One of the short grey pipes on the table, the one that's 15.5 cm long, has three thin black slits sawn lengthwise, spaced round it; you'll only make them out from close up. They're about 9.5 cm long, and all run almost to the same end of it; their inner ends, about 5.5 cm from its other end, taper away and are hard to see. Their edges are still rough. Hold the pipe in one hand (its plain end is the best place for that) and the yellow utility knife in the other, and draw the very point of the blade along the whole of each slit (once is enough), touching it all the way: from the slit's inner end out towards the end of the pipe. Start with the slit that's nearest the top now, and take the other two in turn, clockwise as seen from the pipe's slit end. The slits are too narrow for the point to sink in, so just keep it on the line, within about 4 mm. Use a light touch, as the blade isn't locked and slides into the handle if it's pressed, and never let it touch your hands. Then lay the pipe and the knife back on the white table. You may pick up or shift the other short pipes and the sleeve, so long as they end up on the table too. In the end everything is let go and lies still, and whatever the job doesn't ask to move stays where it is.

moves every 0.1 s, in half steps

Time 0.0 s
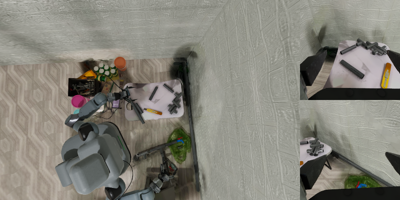C584 R549808156568530567570498429102e420814070 L476806300594527520521498402101e335819237

R495508516496494500460 L510518497506500508460
R492518531494486502460 L520536495513500515460
R485530555490476503468e557454443 L531554488521508523469e476456575
R482540567486470503487e580440431 L539566488526514531488e478438607
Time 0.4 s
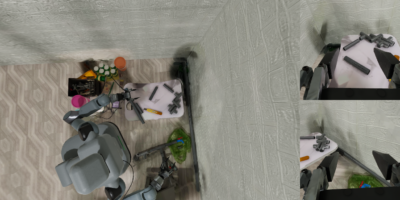C584 R547812164559534573579495438062e428809063 L480814300591536522518513403061e334814247

R476548573484468503500 L535574490526518535500
R478546573486468503500 L534564494526522531500
R478542573488466501500e604448466 L530556502526526529500e513418621
R478540571488466499500e610440470 L528552504524528527500e521404623
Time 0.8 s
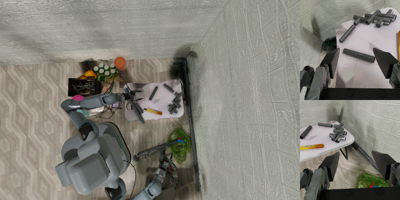C584 R541820180540542582591490460061e448799056 L487826299584551515497534406060e335799271

R478544569486468497500 L524550507526530527500
R478542571488468497500 L522548507523530525500
R478540571488466497500 L523542509523532523500
R480538571488466495500e604484528 L521540509523534523500e559384589
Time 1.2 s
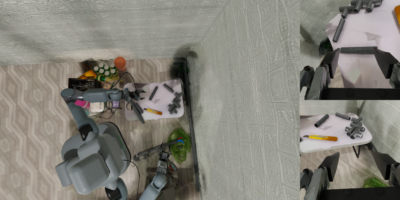C584 R536829195521549585598485485061e469793057 L493835299577563506468546417060e344782290

R480536571490468495500e589510543 L521538511523534523500e573360586
R478538571490468495500 L519538513523534523500
R478536573490468495500 L515534517521534521500
R478532573492468492500 L523528511521538519500
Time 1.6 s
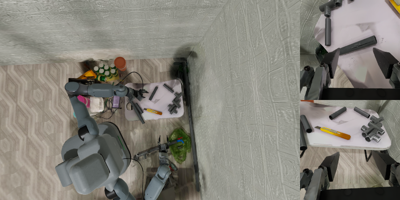C584 R531836209503555583598480510061e485799068 L496843301566575498440551438060e356773300

R478532573492468492500 L529520510519536517500
R476532575492466494500 L525520511519536517500
R478532575492466494500 L525520509517536515500
R480532573492468492500 L523520509517536517500
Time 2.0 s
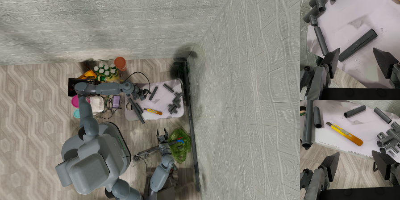C584 R525843225485561578591477535061e497806085 L500848302554584492420549466060e368786302

R478532573492468492500 L523520509517536517500
R476532573492468494500 L522518507517536517500
R478534573490468495500 L519520509517536517500
R478536571490468495500 L520518507515538517500
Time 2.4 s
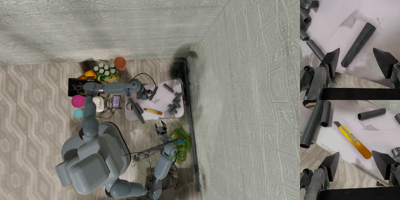C584 R519850240470566569578476557061e507808106 L503852302540591490408540496060e383791303

R476534573492466494500 L518518507515538519500
R478536573490466495500 L520518507515538519500
R478536573490468497500 L518518505513538519500e573478510
R478534573490468497500 L518516505513536519500e573466512
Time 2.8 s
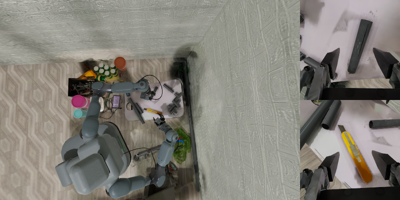C584 R513856255456571555560477577061e513806129 L507856303524597490407526527060e398791304

R485530557490476499500 L511512509513528517500
R492522543492484498500 L510510505509522514500
R503516518494492500500e514472537 L504506504504512506500
R502506506e513478509 L502502504e504484506
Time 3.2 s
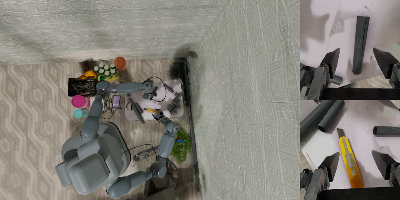C584 R510860263451573547551481584061e515802144 L509858303516598492410518540060e406789304

R510504497 Le498484506
R504502498
hold
hold
R498508500500498500493 L509512520502502506494
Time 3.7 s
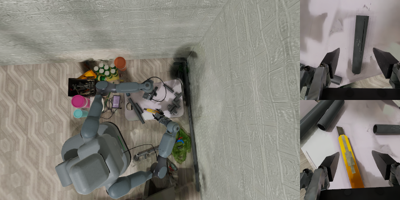C584 R511860262451574546551481584060e516801144 L509858304515599493410517541059e408787304

R492518500498494500493 L520524541507504512494
R488522501496492502495 L525532549509504516500
R486522501494492502500e509476524 L523534551509504516500e566470494
R490522501494492502500e513470521 L521532553509506514500e566462494
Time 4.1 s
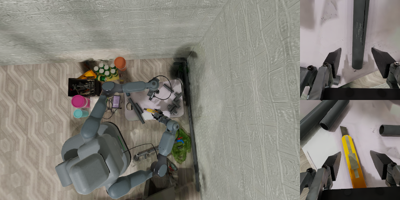C584 R508864262447574542546484587055e516799147 L514865313506600498411506545055e419785302

R494522498496492500500 L517526555509506514500
R494514500 L512518535505502510500
R498522500498498500493 L503524516502498504493
R498530500498500500493e505488510 L498530506502498502493e506480504
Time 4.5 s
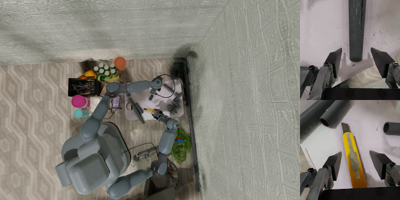C584 R507868263446574540544485588051e516798150 L516869318501600500412501547051e427782300

R496526498498500500495e506484506 L496528498500500502495e506472506
R504522496498498498495 L494518508502502502495
R504518500500500500495 L498516506
R500512502 L496512502
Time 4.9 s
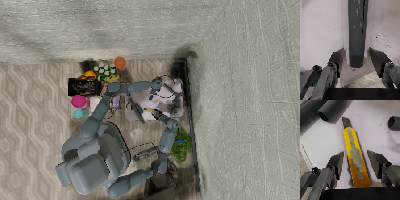C584 R507872262446575539544486589045e517796151 L516873319501600501412501547045e428779301

R498508500 L496510498e504480504
R498508502e506486502 L500508500e508474504
R498506502500500500460e506486502 L496504508502500502460
R502504498500500498460 L498502504502498500460
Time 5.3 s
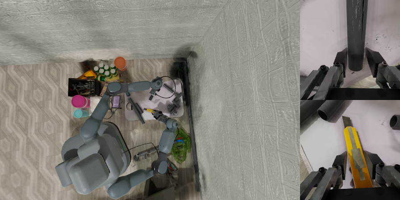C584 R507873263446574539544486589030e517795152 L516874319501600501412500547029e429777301

R502500500500500498468 L500500500500500500468
R502500498500500500474 L500500498500502500474
R500502500500500500474 L500500500500500500474
R500502500500500500474 L500500500500500500474
R500490500 L500490500
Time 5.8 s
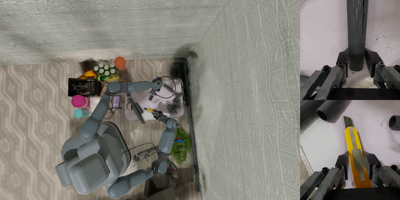C584 R507873263446574539544485589026e518795151 L516874318501600501412501547027e429776301

R500478500 L500478500
R500482500 L500482500
R500490502 L502492500e502486502
Le504490500
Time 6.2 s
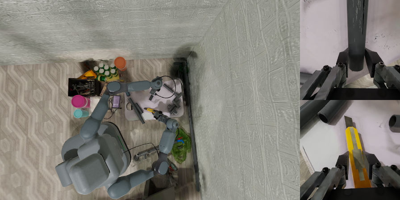C584 R507871263446574539544485589018e518794151 L516872318501600500412501547027e428775302

hold
R500498500500500500491
R500500500
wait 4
R502496500496498500500 L496498498500490500490
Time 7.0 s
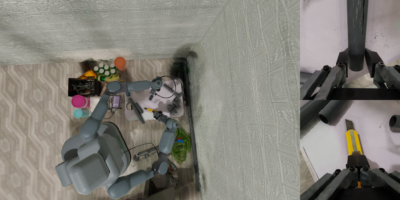C584 R507871262446575539544486589000e518794152 L515872319501600501411500545027e428774302

R502492500490496501500 L492498496502478500490
R502494504488496501540 L487498491500464500490
R504498504488496499540 L483500485498456500490e486492507
R506502500486496499535e499468544 L481502487498452500490e484488509
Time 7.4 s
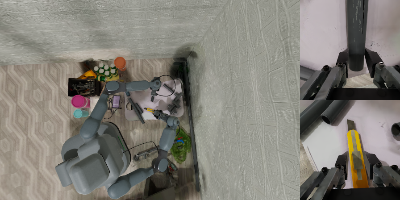C584 R507869263444577531541494591033e517791158 L513871317501600501402501518027e425774303

R506502502486496501516e497464548 L479500491500452502490
R508506500492496498505 L479500489500452502490
R508506500 L481500487500452500490
R504510498 L481502485500452500490
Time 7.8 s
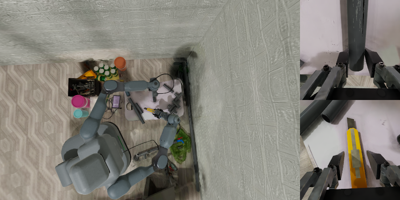C584 R508870263444578526540498592042e517787163 L508871317500600502402500480027e422773305

R500514500 L481502485498452500490
R496518500e500492508 L481504485498452498490e482490507
R496518500e500490508 L479504487500452500490e482488507
R502516498 L479506491500454502490
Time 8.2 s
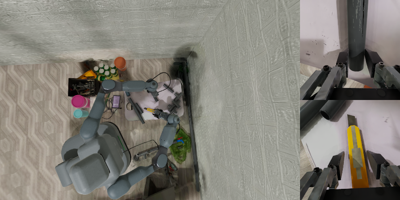C584 R508873262444578526539498592042e517786165 L504872314499600502416500446027e418773306

R502510500 L485508487500452498490
R500508502 L485512491500462498490
R498508502 L487512489498474500490
R496506502 L496510492498486500490
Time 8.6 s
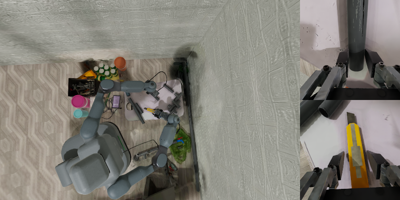C584 R508874263444578526539498592042e517786165 L501874313499600501432500426027e415774306

R498504500e504488502 L500508496e504488502
R498502500500500500460e504486502 L502504498500500500526e504486502
R502502500498500498460 L500500506502502500526
R498500502500500498469 L500500502500500500522
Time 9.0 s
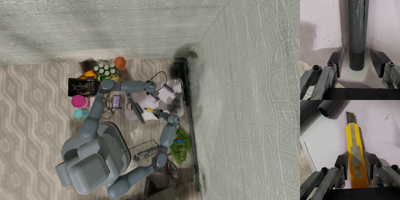C584 R508874263444579526540498592028e517785165 L501874313499600501433500426048e416773307

R498500502500500498473 L500500500500500500507
R500500500500498500473
R502500500500500500473
hold
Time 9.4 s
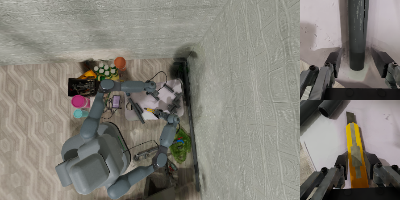C584 R508874262444579526539498592028e517785166 L501874313499600501433500426051e416773307

hold
R500494500 L500498500
R502488500 L500496500
R502488502 L500496500
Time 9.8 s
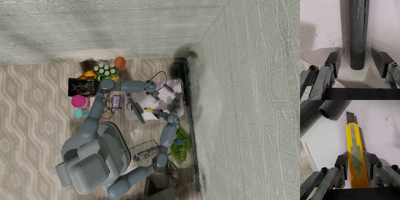C584 R508873262444579526540498592028e518784165 L502874313499600501433500426051e416773307

R500494502
hold
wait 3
R498496502500512500490 L500496500496500494500
R496494504500524500490 L500494500489500489500
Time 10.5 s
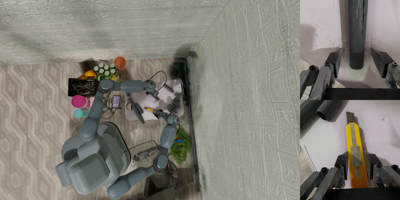C584 R509872263446579529546498589028e519784161 L501873313502600499433500426051e413773307

R492496504502540500490 L500494500483500481500
R484498507502552500490 L500496498479500477500
R478502501500552502490 L498498500477500475500
R472502506502552502490 L500500500476500473500
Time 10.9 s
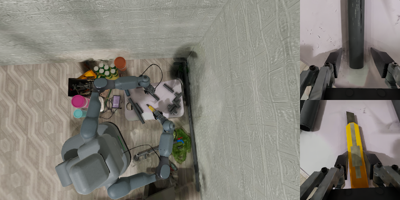C584 R510873264463579548577498564028e523787144 L502872312519597483432500427051e402775309

R476502505502542502490 L498504504476498473500
R478504501502528502490 L498504506477498475500
R486502505502514500490 L496504506477498475500
R490504501 L498502506476498473500
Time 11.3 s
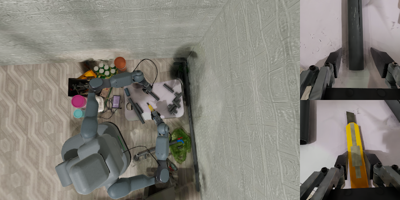C584 R507874264472579554587498549028e521793136 L502871312537587466432500427051e394778308

R498502502500500500529 L494506508477498475500
R502502502500500500529 L496506508477498475500
R500498502508498506525 L496506508477498475500
R496492504519496511509 L495506510477498477500
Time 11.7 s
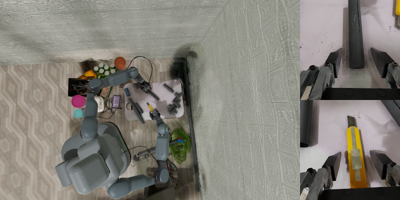C584 R506873266469575558587498550054e521794135 L502871312552571452432500427051e390782307

R502494498529496520500e490522467 L496506508477498477500
R502494498536494526500e482534469 L498506506477498475500
R508504496529496520500 L496508508481496481500
R506506498521498515500 L497510510487496487500
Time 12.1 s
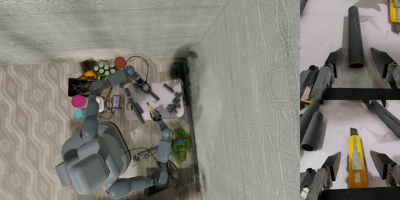C584 R505871266456554571584499554055e518799130 L501871312562554443432500427051e393789305

R504506498510498507500 L500504506494498492500
R504506500 L500502504
hold
R498500502
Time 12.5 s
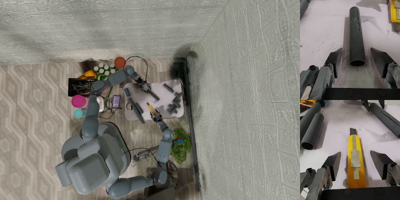C584 R506871265454552572584499554055e517801130 L501872313563551442433500426051e393790304

hold
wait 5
R496506500500502500490 L502506496500500500494
R496514500500504502490 L504512492500500500494
R496514500498502502490 L504514494500500500493
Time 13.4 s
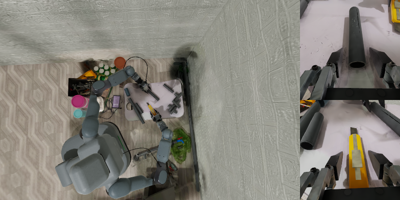C584 R505873265454551573585500553047e516802130 L502873312564551442433500426046e394791304

R500510500498502500495 L500512498
R502504502 L498508502
R502504500 L498506502
R500504500500500500460 L498504500500500502460
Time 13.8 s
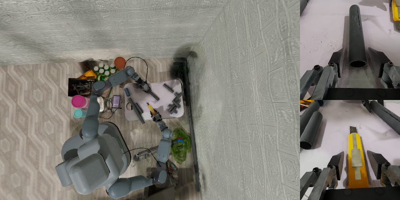C584 R506873266455551573585500553038e516802130 L502874312564551442433500426037e394792303

R500504500500500500460 L498502498500500502460
R500502498500500500468 L498502498500500500469
R500502498500500500474 L498502500502500500474
R500502498500500500474 L498502502502500500474
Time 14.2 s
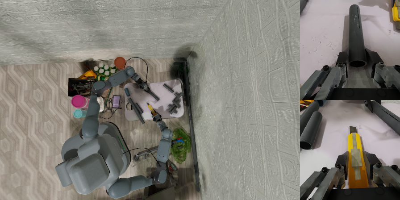C584 R506873266455551573585500553027e516802130 L502874312564551442433500426027e394791304

R500502498500500500474 L498502502500500502474
R500488498 L498488502
R500476498 L498474502
R502444500 L500444502
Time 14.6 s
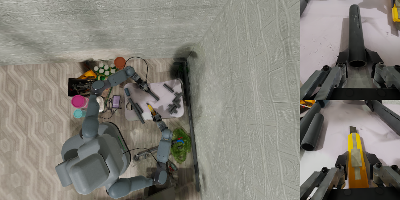C584 R505871265455551573585501553027e517801129 L501871312563552442433498426027e392790304

R504420502 L502422502
R502442502 L504444500
R500478502 L504480498
L502500496
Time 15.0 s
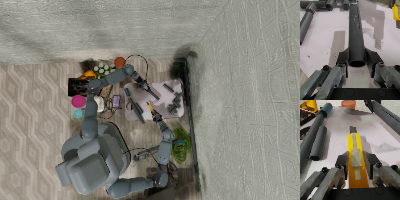C584 R505861266455551573585500553027e519798127 L502862312563551442433499426027e388785306

hold
hold
R500482492501496490490 L495498482496500500490
R499462488505492482490 L490496467492500502490
R495428488512484471490 L479490447486500507490
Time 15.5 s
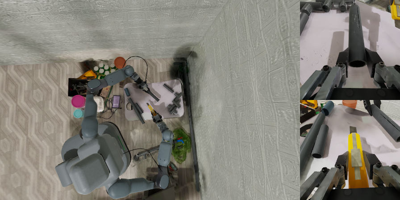C584 R506857264456554572582491556027e520794124 L500861307563550440433495426027e386785306

R491408484514478463490 L476482433482500507490
R489396485516478459490 L474478425480500507490
R485396485516476459490e512456469 L474476423478502507490
R479400483514474461490e511462475 L474470427480502509490
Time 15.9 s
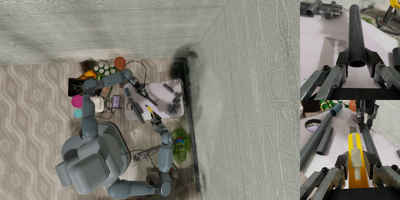C584 R504838260461559571565464566027e524784118 L496857293560544433434480427027e379782306

R481398487514476463490 L474466431480502509490
R485400487514474461490 L474460433480502509490
R485404485512474459490 L472458433480502509490
R485408485512474461490 L472452435482504509490
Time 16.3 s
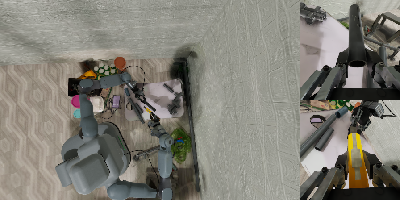C584 R502819257465563569539443572027e526774115 L490848280557538427435466432027e373778306

R483408485512472461490e508462496 L472450437482504509490
R487416485510472461490e506466500 L474442439480504509490
R487416487510472461490 L473440441481504511490
R491422486510472461490 L473434445482504509490
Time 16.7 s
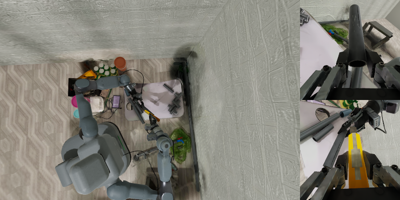C584 R499803254470568567506432573027e528766115 L485837268553531421438452439027e368772305

R491426484510472461490 L473430447482504509490
R495434482508472461490 L473424449482504509490
R497438480508472461490 L475420449482506509490e472478494
R499454486506478472490e500482502 L480432461486506509490e478484493
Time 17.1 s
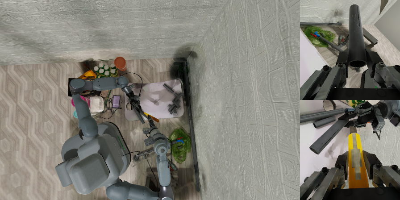C584 R498791250475572565474430567027e528758115 L480822259549524416440440447027e363767305

R499468488503484480490e500492502 L484448471490504507490
R500486494501492490490 L489474485
R498492500 L496492494
hold
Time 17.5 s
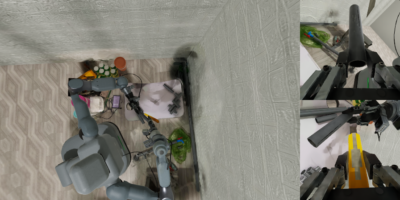C584 R498788249476573564466432565027e528757115 L479817256547523415441437450027e361766304

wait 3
R500498500 L510494497
R502498498 L518490493
R504498498 L518488491
R504498498 L514488493
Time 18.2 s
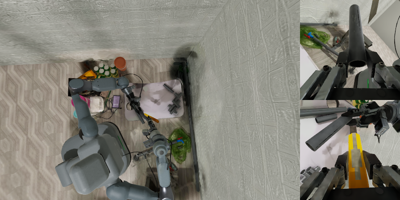C584 R498788249476573564465432564027e528757115 L481816255547523415441437450027e362767304

R506498496 L512488495
R506498496 L512488493
R506498496 L512488493
R506498496 L510488495
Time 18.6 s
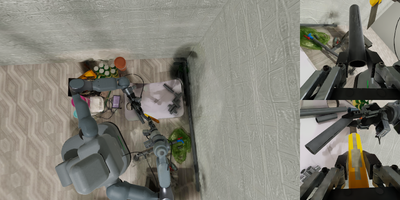C584 R499787248476573564465432564027e528757114 L483814254547523415441437450027e363767305

R508498496 L508488498
R506500496 L504492498
R504500498 L502496496
hold
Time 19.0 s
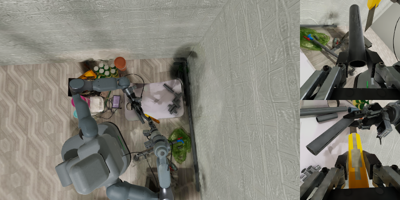C584 R499787248476573564465432564027e528757113 L484812254547523415441437450027e363767305

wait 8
L502496502
L502496502
hold
hold
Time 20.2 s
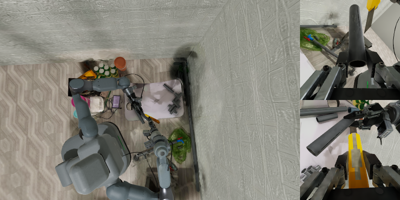C584 R500787248476573564465432564027e528757113 L484812254547523415441437450027e363767305

hold
L500498502
L500496504
L500492504
L500494504
hold
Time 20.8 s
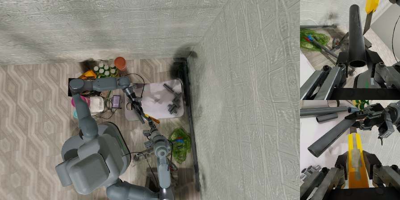C584 R500787248476573564465432564027e528757113 L484811254547523415441437450027e363767305

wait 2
R502502500 L500498502
R504506498
R504504498
L500498502
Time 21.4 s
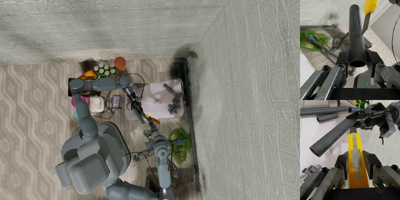C584 R500788247476573564466432565027e528757113 L484811254547523415441437450027e363767305

R502502498
R504500498
R504500498
R504500498 L500498502
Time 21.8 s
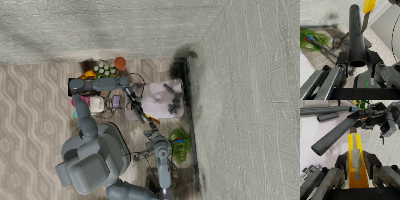C584 R501788247477573564465432564027e528757112 L484810255547523415441437450027e363767305

R504500496
R506500494
R508500492
R510500491
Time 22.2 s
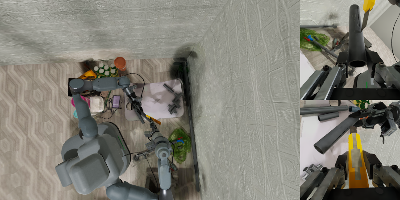C584 R502787245476573565465432564027e528757111 L484810255547523415441437450027e363767305

R510500491 L500498502
R512500491
R511500489
R511500489
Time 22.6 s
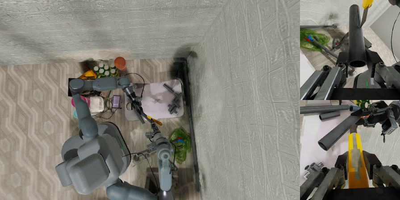C584 R504787244476573565465432564027e527757109 L484810255547523415441437450027e363767305

R510500491
R510500491
R511500489 L500498500
R511500489
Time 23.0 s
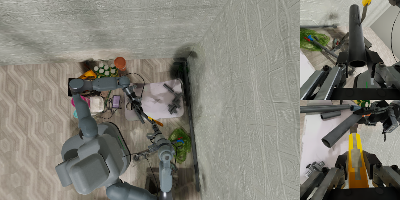C584 R506786242476572565466431564027e527757107 L484810255547523415441437450027e363767305

R512500491
R512502491
R511500489
R511500489
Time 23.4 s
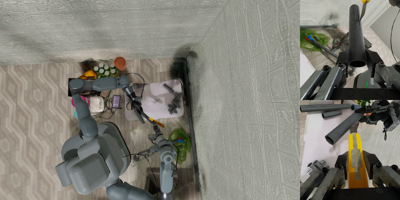C584 R508786240476572565466431564027e526757106 L484810255547523415441437450027e363767305

R511500489
R512502491 L500500500
R512502491 L500498502
R511500489
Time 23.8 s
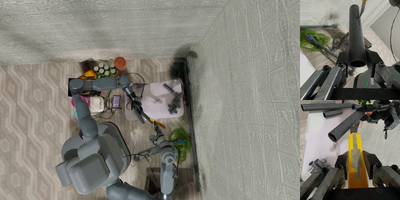C584 R510785239476572565466431564027e526757104 L484810255547523415441437450027e363767305

R511500489
R511502489
R511502489
R511502489
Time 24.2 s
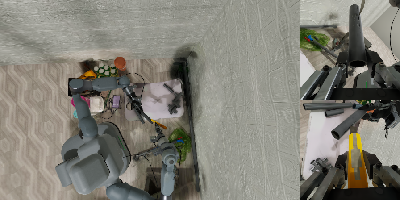C584 R512785237476572565466431564027e525757102 L484810255547523415441437450027e363767305

R511502489
R511500489
R511502489
R511502489
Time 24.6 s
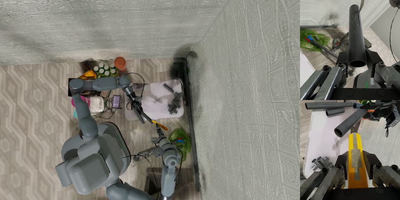C584 R514784235476572565466431564027e525756101 L484810255547523415441437450027e363767305

R511502489
R513502489
R513502489
R513502489
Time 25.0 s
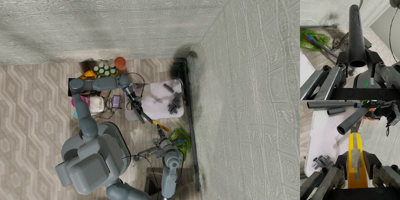C584 R516784233476572565466431564027e524756100 L484810255547523415441437450027e363767305

R511500489
R511500489 L500502498
R511502489
R511502489
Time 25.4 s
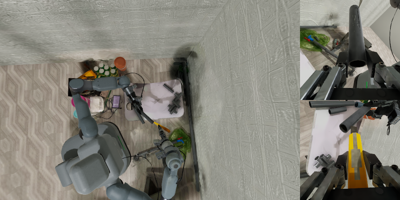C584 R518783231476572565466431564027e524756098 L484810255547523415441437450027e363767305

R511502489
R511502489
R508502494
R504502498
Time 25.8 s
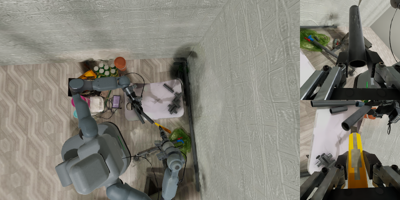C584 R520783230476572565466431564027e523756097 L484810255547523415441437450027e363767305

hold
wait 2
R502494498 L498510494
R504484498 L495520490
R504474502 L498518492
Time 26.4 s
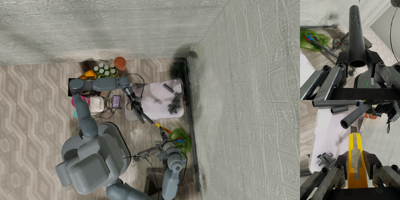C584 R521782229477573564466432565027e523755097 L484811254547523415441437450027e363767305

R502468506 L498508496
R501480510 L510508495505498490490
R501496512502502502490 L520512493511498481490
R499508516502506506490 L527518488518500473490
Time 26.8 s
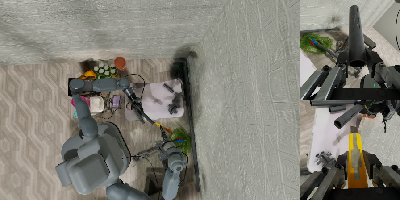C584 R521779231477572565467431565027e524754099 L487813254551523417435447446027e363768305

R497512520503508510490 L535520486522500465490
R495512522503506510490 L535520488524498463490
R497512522502506508490 L532520492526498460490
R497512522502508508490 L528518492526498462490
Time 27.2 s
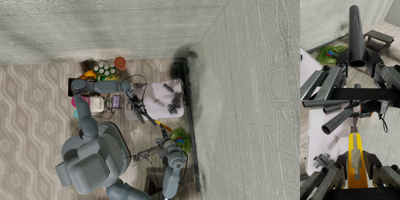C584 R521781235476570567475429565027e524756100 L494817252558522422425478438027e365770305

R497512522503508510490 L526518495526498464490
R495514522503506510490 L522516497528500464490
R495514522503508510490 L520516501530498464490
R495514522503508510490 L518514503530498464490
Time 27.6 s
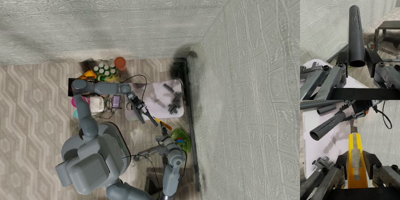C584 R521784239476567570483426565027e525758102 L499820252566522428425514436027e364771305

R495514522502506508490 L512514505530498466490
R493518522502506508490 L509514510530498468490
R493518522503506510490 L505514512532498468490e486506493
R491522523503506510490 L503514516534496468490e484504493
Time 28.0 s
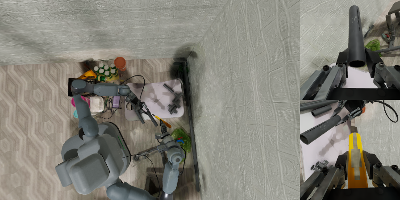C584 R520787243475565572491424565027e525761103 L501823255572521434433547443027e363771304

R491522523503508510490 L501508518532496468490
R489526521503508510490 L497508520534498470490
R487528521503506510490 L495508524534498470490
R485534521503504510490 L492506529534496470490
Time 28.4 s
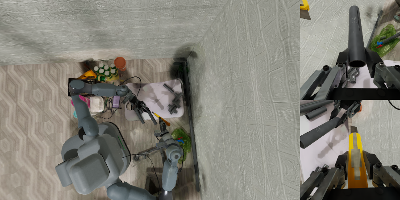C584 R519792247475562574500423564027e525764104 L500824259578520441449575458027e360769303

R485536523502506508490 L488508531536496472490
R483540521503506510490 L484506531537496474490
R479540521503504510490 L484502533537496474490
R481548521501506510490e497540510 L478504537539496476490
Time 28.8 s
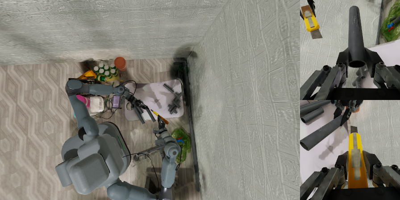C584 R517801251474559576508423563027e525769105 L497825266584519448467593481027e356764302

R479550521503506510490e495544510 L476504541541496476490
R479540517502504508490 L478504533531496482490
R485532511502504506490 L481504523521498487490
R488514509 L491504511512500493490
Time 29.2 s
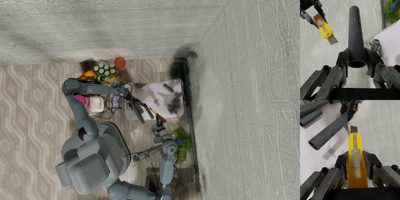C584 R514808254474557578513422561027e524775106 L493825272587518453480598500027e354758302

R492506502 L496504506
R496498502 L500502504
R498498502 L500502504
R498498502 L500502504
L500502504
L500502504
hold
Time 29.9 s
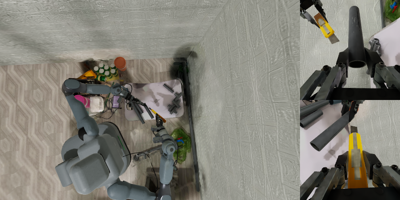C584 R514809254474557578514422561027e524775106 L493825272587518454480598501027e354758302

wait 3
R502500498 L506498494
R502500496 L511496487
R504500496 L511494485
R504500496 L511490487
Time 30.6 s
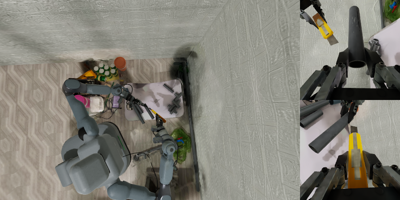C584 R514809254474557578514422561027e524775106 L494826271587519454479598501027e355759302

R504500496 L511490489
R506500494 L511488489
R504500496 L510490491
R504500496 L508490494
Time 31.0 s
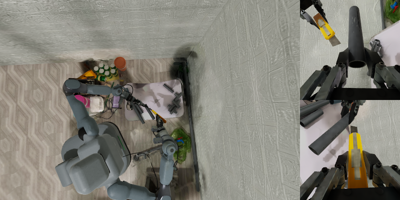C584 R514809253474557578514422561027e524775105 L496825270587519454479598501027e355759302

R504500496 L510488493
R504500496 L508488496
L504492496
L502496496
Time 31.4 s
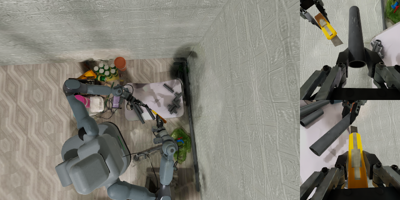C584 R515809253474557578514422561027e524775105 L496824269587519454479598501027e355759302

L502496498
L502496498
L502496498
L502496498
L502496498
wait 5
L502498500
hold
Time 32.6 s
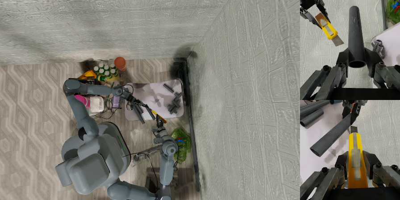C584 R515809253474557578514422561027e523775105 L497823269587519454480598501027e355760302

hold
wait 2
L500496500
L502494500
L504492502
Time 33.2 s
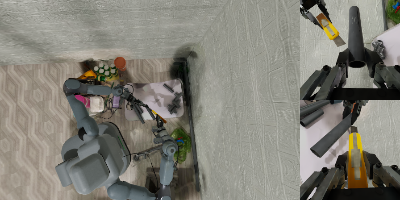C584 R515809253474557578514422561027e523775105 L497822269587518454480598501027e355760302

L502496504
L500498502
hold
L500498502
hold
R500502500
R502502498
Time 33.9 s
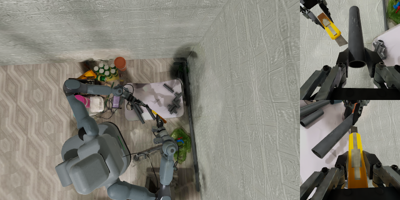C584 R515809253474557578514422561027e523775105 L498822269587518454480598501027e355760302

L500498502
R502502498
R502500498
R502502496
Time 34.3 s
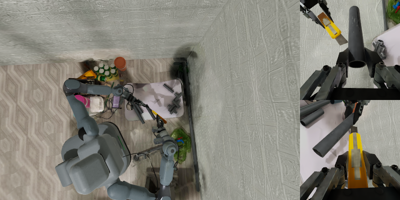C584 R515809252474557578514422561027e523775104 L498822269587519454479598501027e355759302

R502502496
R504502494 L500498502
R504502494
R506502492
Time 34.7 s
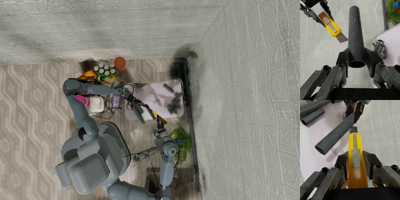C584 R516809251474557578514422561027e523775103 L498821269587519454479598501027e355759302

R505502490
R507502488
R507502490
R505504490 L502498502
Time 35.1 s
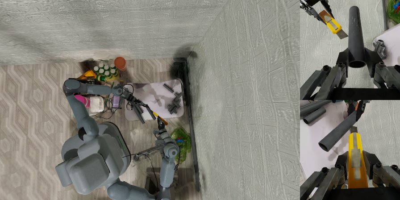C584 R518809249474557578514422561027e522775101 L498821269587519454480598501027e355759302

R505504490
R505504488
R505504488
R507504488
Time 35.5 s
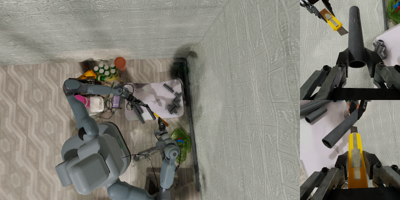C584 R519810246474556578514422561027e522775099 L498821269587519454479598501027e355759302

R505504490
R507506490
R505506488
R507506488
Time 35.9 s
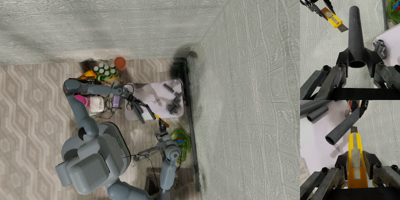C584 R521810244474556578514422561027e521774097 L498821269587519454479598501027e355759302

R505504488
R505504488
R505506488
R505506488
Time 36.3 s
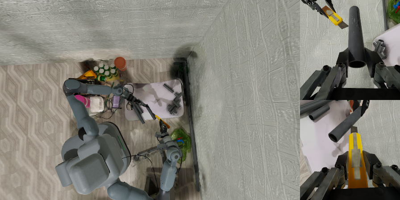C584 R522810242474556579514422561027e520774095 L498821269587519454480598501027e355759302

R507504488
R507504488
R505506488e496510496
R505506488e496510496
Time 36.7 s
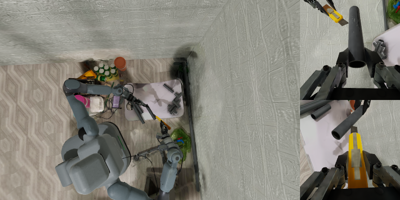C584 R523810240474556579514422561027e519775094 L498821269587519454480598501027e355759302

R507506490
R507506488
R507506488 L500498500
R507506488
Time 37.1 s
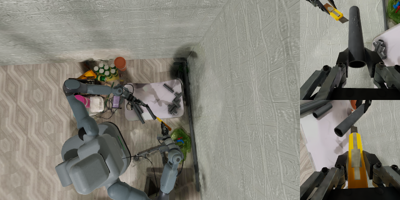C584 R525811237474556578514422561027e518775092 L498821269587519454479598501027e355759302

R505506488
R505506488 L500500500
R505504488
R507504488
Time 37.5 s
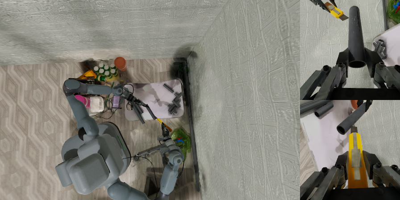C584 R526811235474556578514422561027e518774091 L498821269587519454480598501027e355759302

R507506488
R507506488
R505506488
R505506490
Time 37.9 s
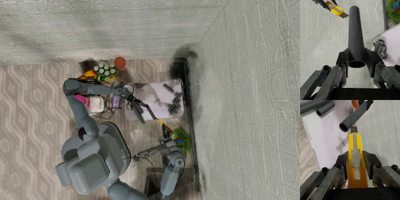C584 R528812233474556578514422561027e517774089 L498821269587519454480598501027e355759302

R505506490
R507506488
R507506488
R504504492
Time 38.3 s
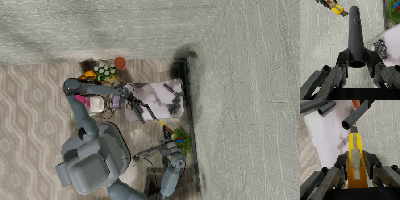C584 R529812231474556578514422561027e516774088 L498821269587519454480598501027e355759302

R500504496
hold
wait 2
R504498498 L494510496
R508494496 L490520495
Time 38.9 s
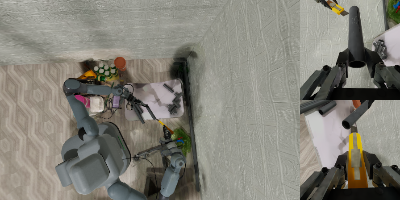C584 R530812230474557578514422561027e516774088 L498821269587518454480598501027e355759302

R516482499 L492516496
R520470503 L496512498
R512468497500500504490 L493500488508506494490
R498474492500500508490 L489496479513510489490
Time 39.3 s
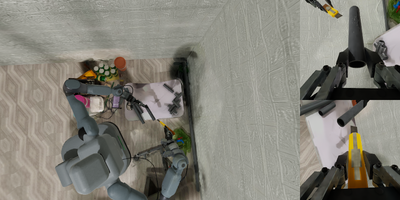C584 R531808229472557578516423562027e517772088 L496822268586517452484599505027e355760302

R489474487503502512490 L484490469521516481490
R485472481503502514490 L478484457528522472490
R477476483501500516490 L476484459528522470490
R471482490501500516490 L476486461528522468490
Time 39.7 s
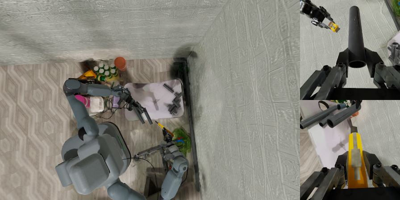C584 R527804225466552578525425561027e515771085 L492817259581509442508596526027e355760302

R468488496501502516490 L476488465528520466490
R464492496499500518490e494516494 L476488467528520466490
R460498500499500518490e494520498 L474488467526518464490
R460500506501500518490 L476486471526516462490
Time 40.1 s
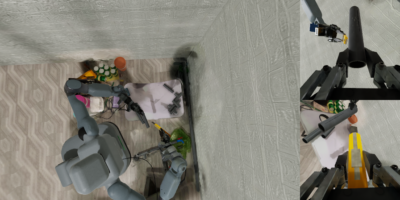C584 R520803224460548578535429561027e514773083 L487813252573501432538582542027e356763302

R454502509501498518490 L474490473524516463490
R457504511499500518490 L473490476524516463490
R455508511499500518490 L473492478524514461490
R453510511499498516490 L473490480522514459490
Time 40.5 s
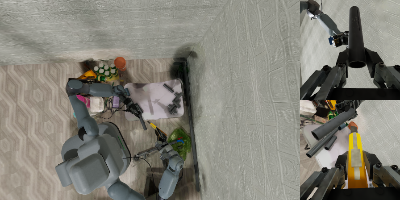C584 R511805226454543578543435562027e513775083 L481810246564493423565558549027e357766302

R455512511499498518490 L473492482520514459490
R455510511499498518490 L473492484520512459490
R466510508499500514490 L479494489514508467490
R474504505499500510490 L486496493509506475490e498522494
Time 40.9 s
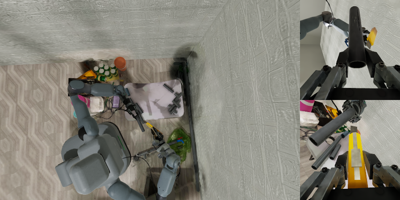C584 R504807227449539577550441563027e513778084 L475808243554487417582532548027e358770302

R486500505 L492502496505502488490e496518494
R494498504e500510504 L498504502
R498498504 L500504502
R498498504
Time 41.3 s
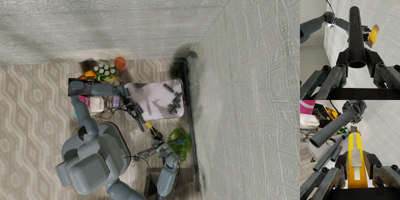C584 R503807227449538577551442563027e513779084 L475807243553486416583528548027e357772302

R498496504 L500504500
R500496502 L500504500
R500496502 L500504500
R498498504
R500498504
R500496502
R498496502
R500496504
R500496504
R500498502
R500498502
R500496504
R500496504
R500496502
R500496502
R500496504
R500496504
R500496502
R500496502
R500496504
R500496504
R502498500 L506506494
R502498498 L509510489
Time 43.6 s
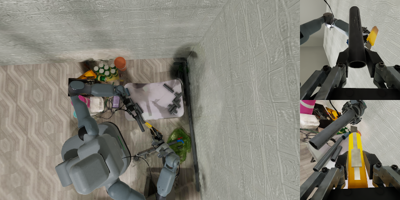C584 R503807227448539577551442564027e512779084 L475809242553487417583528549027e358772301

L509506489
R502500498 L510502491
R504500498 L512502491
R504500496 L511502489
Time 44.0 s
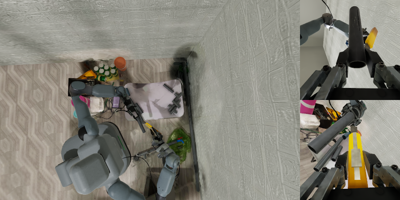C584 R503808226448539576551442564027e512779084 L477810241554487417583528549027e359775301

R504498498 L508500494
R504498498 L508498496
R504498498 L510496495
L508496498
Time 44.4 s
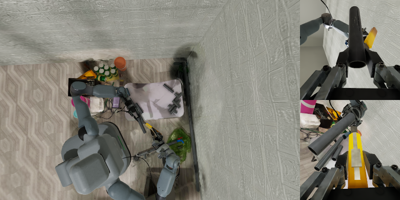C584 R503808225448539576550442564027e512779083 L479810240554487417583528549027e359777301

L504496498
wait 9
L502498502
hold
hold
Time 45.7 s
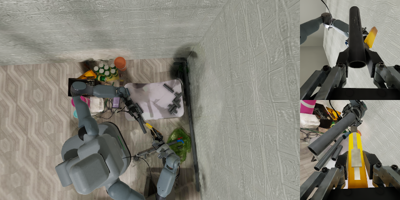C584 R503808225448538577551442563027e512779083 L479809239553486417583528548027e360777301

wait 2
L504498502
L506498502
L506496502
L504498502
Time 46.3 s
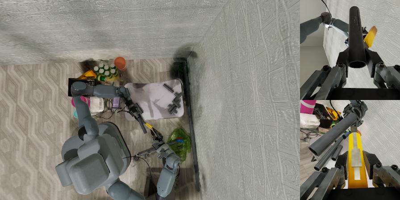C584 R503808225448538577551442563027e512779083 L480809240553486416583528548027e360778301

L504500502
hold
L502500502
hold
R498502500
R496504498 L502500502
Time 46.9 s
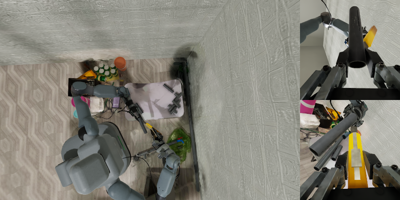C584 R504808225449538577551441563027e512779083 L481809240553486416583528548027e360778301

R498506496
R498506496 L502500500
R500506496 L502500500
R500506494 L502498500
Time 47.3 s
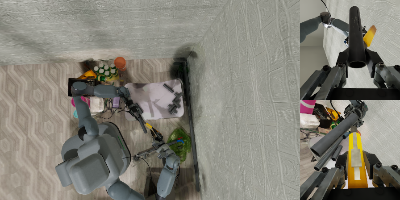C584 R503808225449538577551441563027e512779083 L481808240553486417583528548027e360778301

R500506494
R500506494
R502506492 L502500500
R503508490
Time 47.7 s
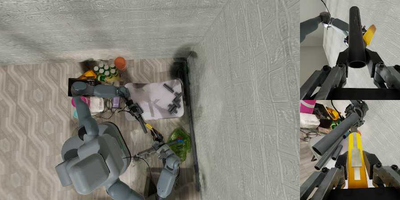C584 R504808224449538577551441563027e511778082 L481808240553486417583528548027e360778301

R503510488
R503510486 L502500502
R503510486
R503510486
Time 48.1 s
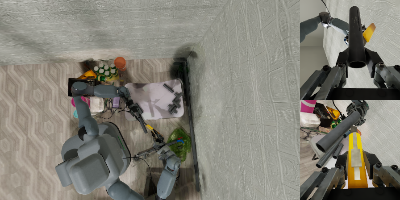C584 R505809222449538577551441563027e510778080 L482808240553486417583528548027e360778301

R503510486 L502498500
R503510486
R501510486
R501510484
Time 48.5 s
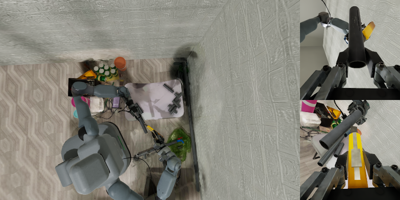C584 R506810220449538577551441563027e509777079 L482808240553487416583528548027e360778301

R503512484
R503512486
R501512486 L502498502
R501510486
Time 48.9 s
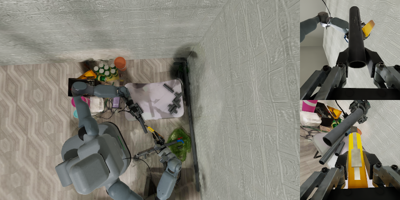C584 R507811217449538577551441563027e508777078 L482808240553486416583528548027e361779301

R501512484
R501512484
R501512484e492510494
R501512484e492512494 L500500500
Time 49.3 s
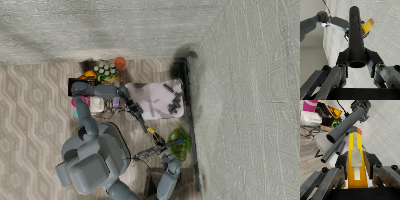C584 R508812215449538577551441562027e507777076 L482808240553486416583528548027e361779301

R501514486
R501514486
R501514484
R501514484
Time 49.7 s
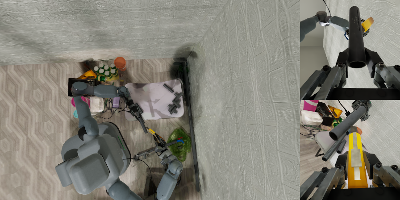C584 R510813213449538577551441562027e506778075 L482808240553486416583528548027e361779301

R501514484
R501512484 L498500500
R501514484
R501514484
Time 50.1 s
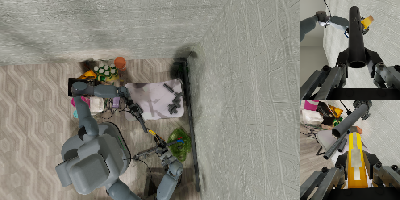C584 R511814211449538577551441562027e505778074 L482808240553486417583528548027e361779301

R499514484 L498502500
R499514482e492512494
R501514484e492514496 L498500500
R501514486
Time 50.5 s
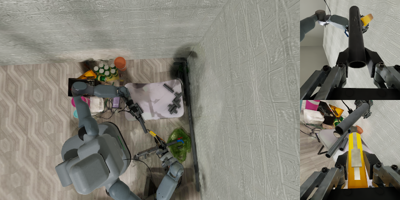C584 R512815208449538577551441562027e504779073 L482808240553486417583528548027e361779301

R501512486 L498502500
R501512484
R501512484
R501512484
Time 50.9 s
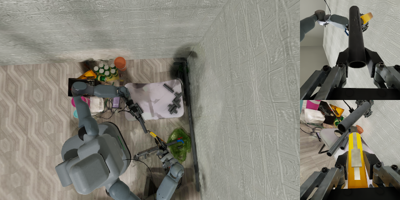C584 R513816206449538577551441562027e503778072 L482808240553486417583528548027e360779301

R501514484 L498502500
R501514484e492514496
R501512484e492516496
R501512488
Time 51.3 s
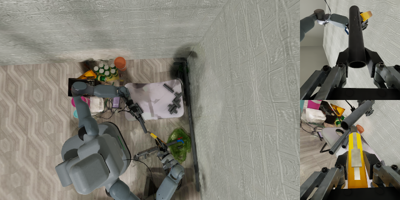C584 R514818203449538577551441563027e502780071 L482808240553486417583528548027e360778301

R498510492
R496508494
R496506496
R496506496
R496506496
R498504496
R498504498
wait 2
R506500498 L492502498
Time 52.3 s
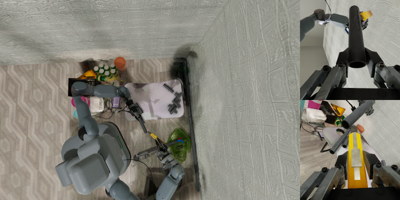C584 R514819202449538577551441563027e502780071 L481809240553486417583528548027e360778301

R514498495 L482506497
R524490501 L486506497
R530482506 L494506494
R523492511500502502490 L503500484497502510490
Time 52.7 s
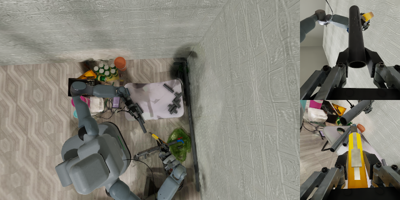C584 R517818202448539576550442564027e503781073 L480809240554487417582530549027e359777301

R511502515 L510498471491502521490
R503514522496504506490e505524518 L518494457486502533490
R504520528492506508490e507526522 L523494447482504543490
R502522530492506508490 L521492449483504545490
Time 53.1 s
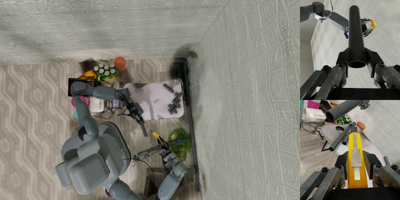C584 R518822206448540576554447565027e504784076 L485809233557493418570556544027e360776302

R502522528494506508490 L521494455482502543490
R504524528494506508490 L520498461481500545490
R503526526492506506490 L520500465481500545490
R503526526492506506490 L516504473480498543490
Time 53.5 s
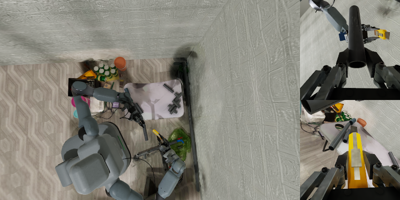C584 R518827211449542575559454566027e506787080 L490809227559502419546582535027e361777302

R504524528492506508490 L517506481480496543490
R504526528492506508490 L515512489481496545490
R504526528494506506490 L516512495480496543490
R504526528494506506490 L516516503478494543490
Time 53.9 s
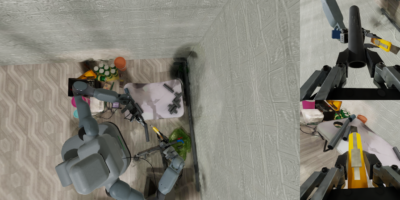C584 R518833215449543575564461566027e508790084 L494812226561510421513597522027e363778302

R502526528492508508490 L515518509478492543490
R502528530492508508490 L515524519480492541490
R502528530492506506490 L514526527480490541490
R500528532492506506490 L514530535480488543490
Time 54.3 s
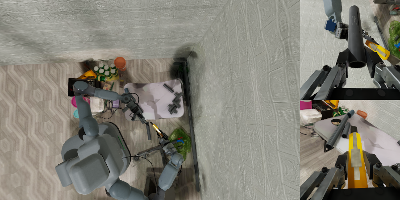C584 R517840221450545574569469566027e509793089 L498817231563517424480598506027e364778303

R500526534494506508490 L512534539480488543490
R498526536494506508490 L511536551480486541490
R498528536492508506490 L509540558480486541490
R496526540492508506490 L510544566480484541490
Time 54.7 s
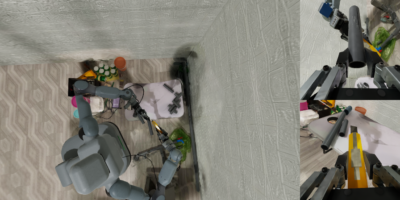C584 R516846227451547573573476564027e510797095 L500824241564525427450586487027e366777304

R494524542492506506490 L510544574478482541490
R493524546492506506490 L509548582480482539490
R493524548492508506490 L509552588480482539490
R491524551494506506490e498528542 L509554592480480539490
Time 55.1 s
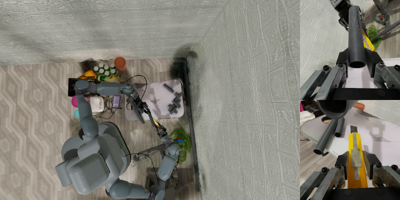C584 R514852236452549573577483562027e511801102 L501833257564533430430564466027e368777304

R491522551494506506490e499530546 L508554598480478539490
R489520553494508508490 L506554600480478535490e514528495
R491520553494508506490 L506554602482478533490e518536495
R487520553494506506490 L504554602482478531490
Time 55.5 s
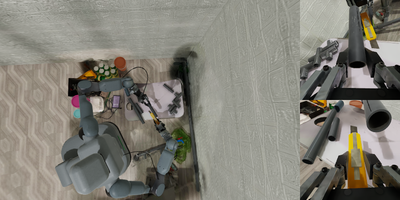C584 R511856246452550572580490559027e511805111 L502844276564540434423537448027e372782304

R487516555494504506490 L504552604484478529490
R489514557494506504490 L504552604486480529490
R491514557494506504490 L502552604486480527490
R487512555494504504490 L502550604485478525490
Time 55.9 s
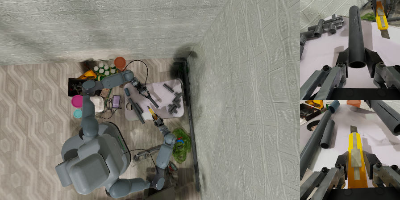C584 R508860257452551571582496557027e511808120 L502854296564546438426514434027e379787304

R487512557494506504490 L498552604485478525490
R491508547496506502490e490516541 L499542584489484521490
R494506534e492514531 L502532566493488514490
R499526518 L502542534496492506490
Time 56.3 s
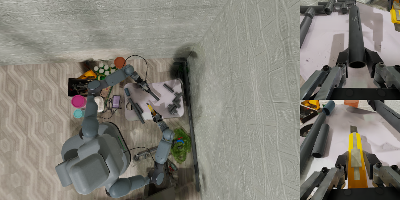C584 R505862265453552571583499556027e510811128 L502861311564549441432500426027e388791303

R502552508 L501560514
R504556502 L498562500
R502544502 L498550498
R504526504 L496532502
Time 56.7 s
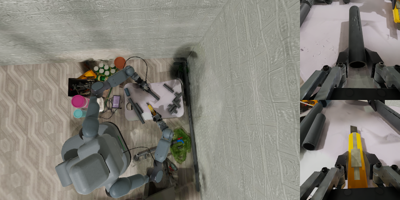C584 R505871265453552571583499556027e508813130 L502871312565549442433500425027e392795302

R502518502 L496522500
R502508504 L498514498
R502502504 L500508496
R502498504 L500506496
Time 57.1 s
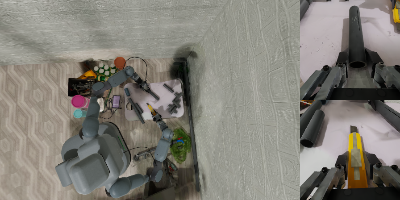C584 R505873265453552571583499555027e508813130 L502873312565549442434500425027e393796301

R502498504 L500506498
R502500504 L500506496
R502500504 L500504496
R502498504 L500504496
R500498504 L500502498
R500498504 L500502498
R500498504
R500498504
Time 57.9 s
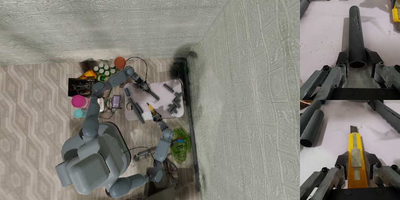C584 R506873265453552571583499555027e508813130 L502873312565549442433500425027e393796301

R500498504
hold
hold
hold
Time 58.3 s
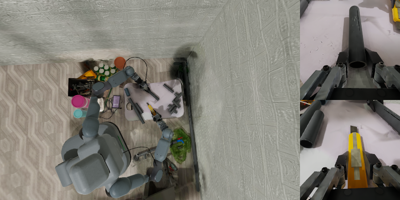C584 R506873266453552572583499555027e508814131 L502873312565549442433500426027e393796301

R502500500500500502526 L500502498500502500526
R502500500500500502526 L500502498500500500526
R500500500500500500522 L500500502500500500522
R500498500500500500507 L498500502500500500507
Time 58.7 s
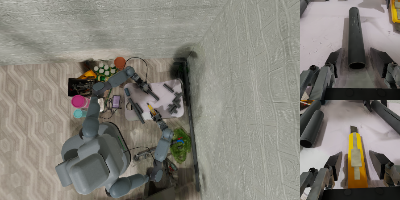C584 R506873266453552571583499555051e508814131 L502873312564549441433500426051e393796301

L498500504
hold
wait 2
R502480500 L498480502
R502460500 L498460500
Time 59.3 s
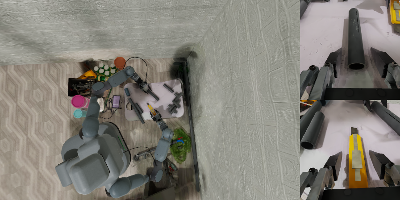C584 R505871266453552571583500555051e508813130 L502871312564549441433500426051e392795302

R506432494 L500434502
R507418486 L502420498
R518410467 L504410498
R525408450 L502410498
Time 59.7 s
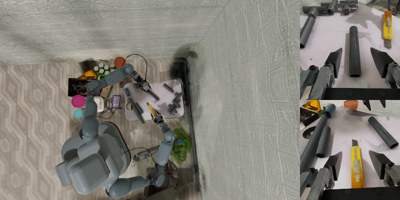C584 R508855261453552571583500555051e511809124 L501856312564549442433499426051e386789304

R520446465 L502444498
R506482492 L502480498
R494500500 L500500496
R496502500
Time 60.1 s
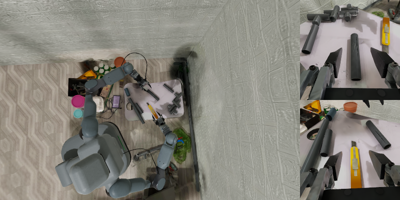C584 R510850258453552572584499555051e513806120 L502851312565549442433500426051e384786305

R496502498
R496502498
R496502498
hold
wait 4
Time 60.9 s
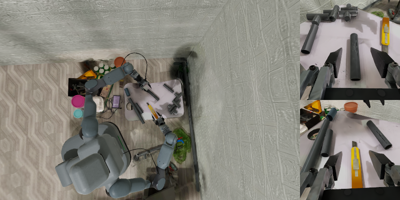C584 R510850258453552572583499555051e513806120 L502851312565549442433500426051e384786305

hold
hold
hold
hold
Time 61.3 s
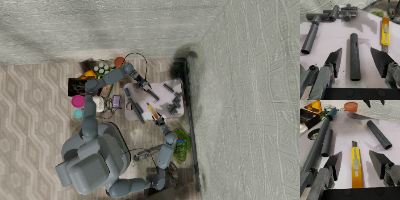C584 R510850258453552572583499555051e513806120 L502851312565549442433500426051e384786305

hold
hold
hold
hold
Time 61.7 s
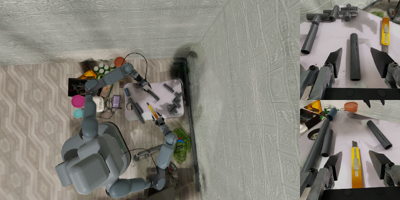C584 R510850258453552572583499555051e513806120 L502851312565549442433500426051e384786305

done
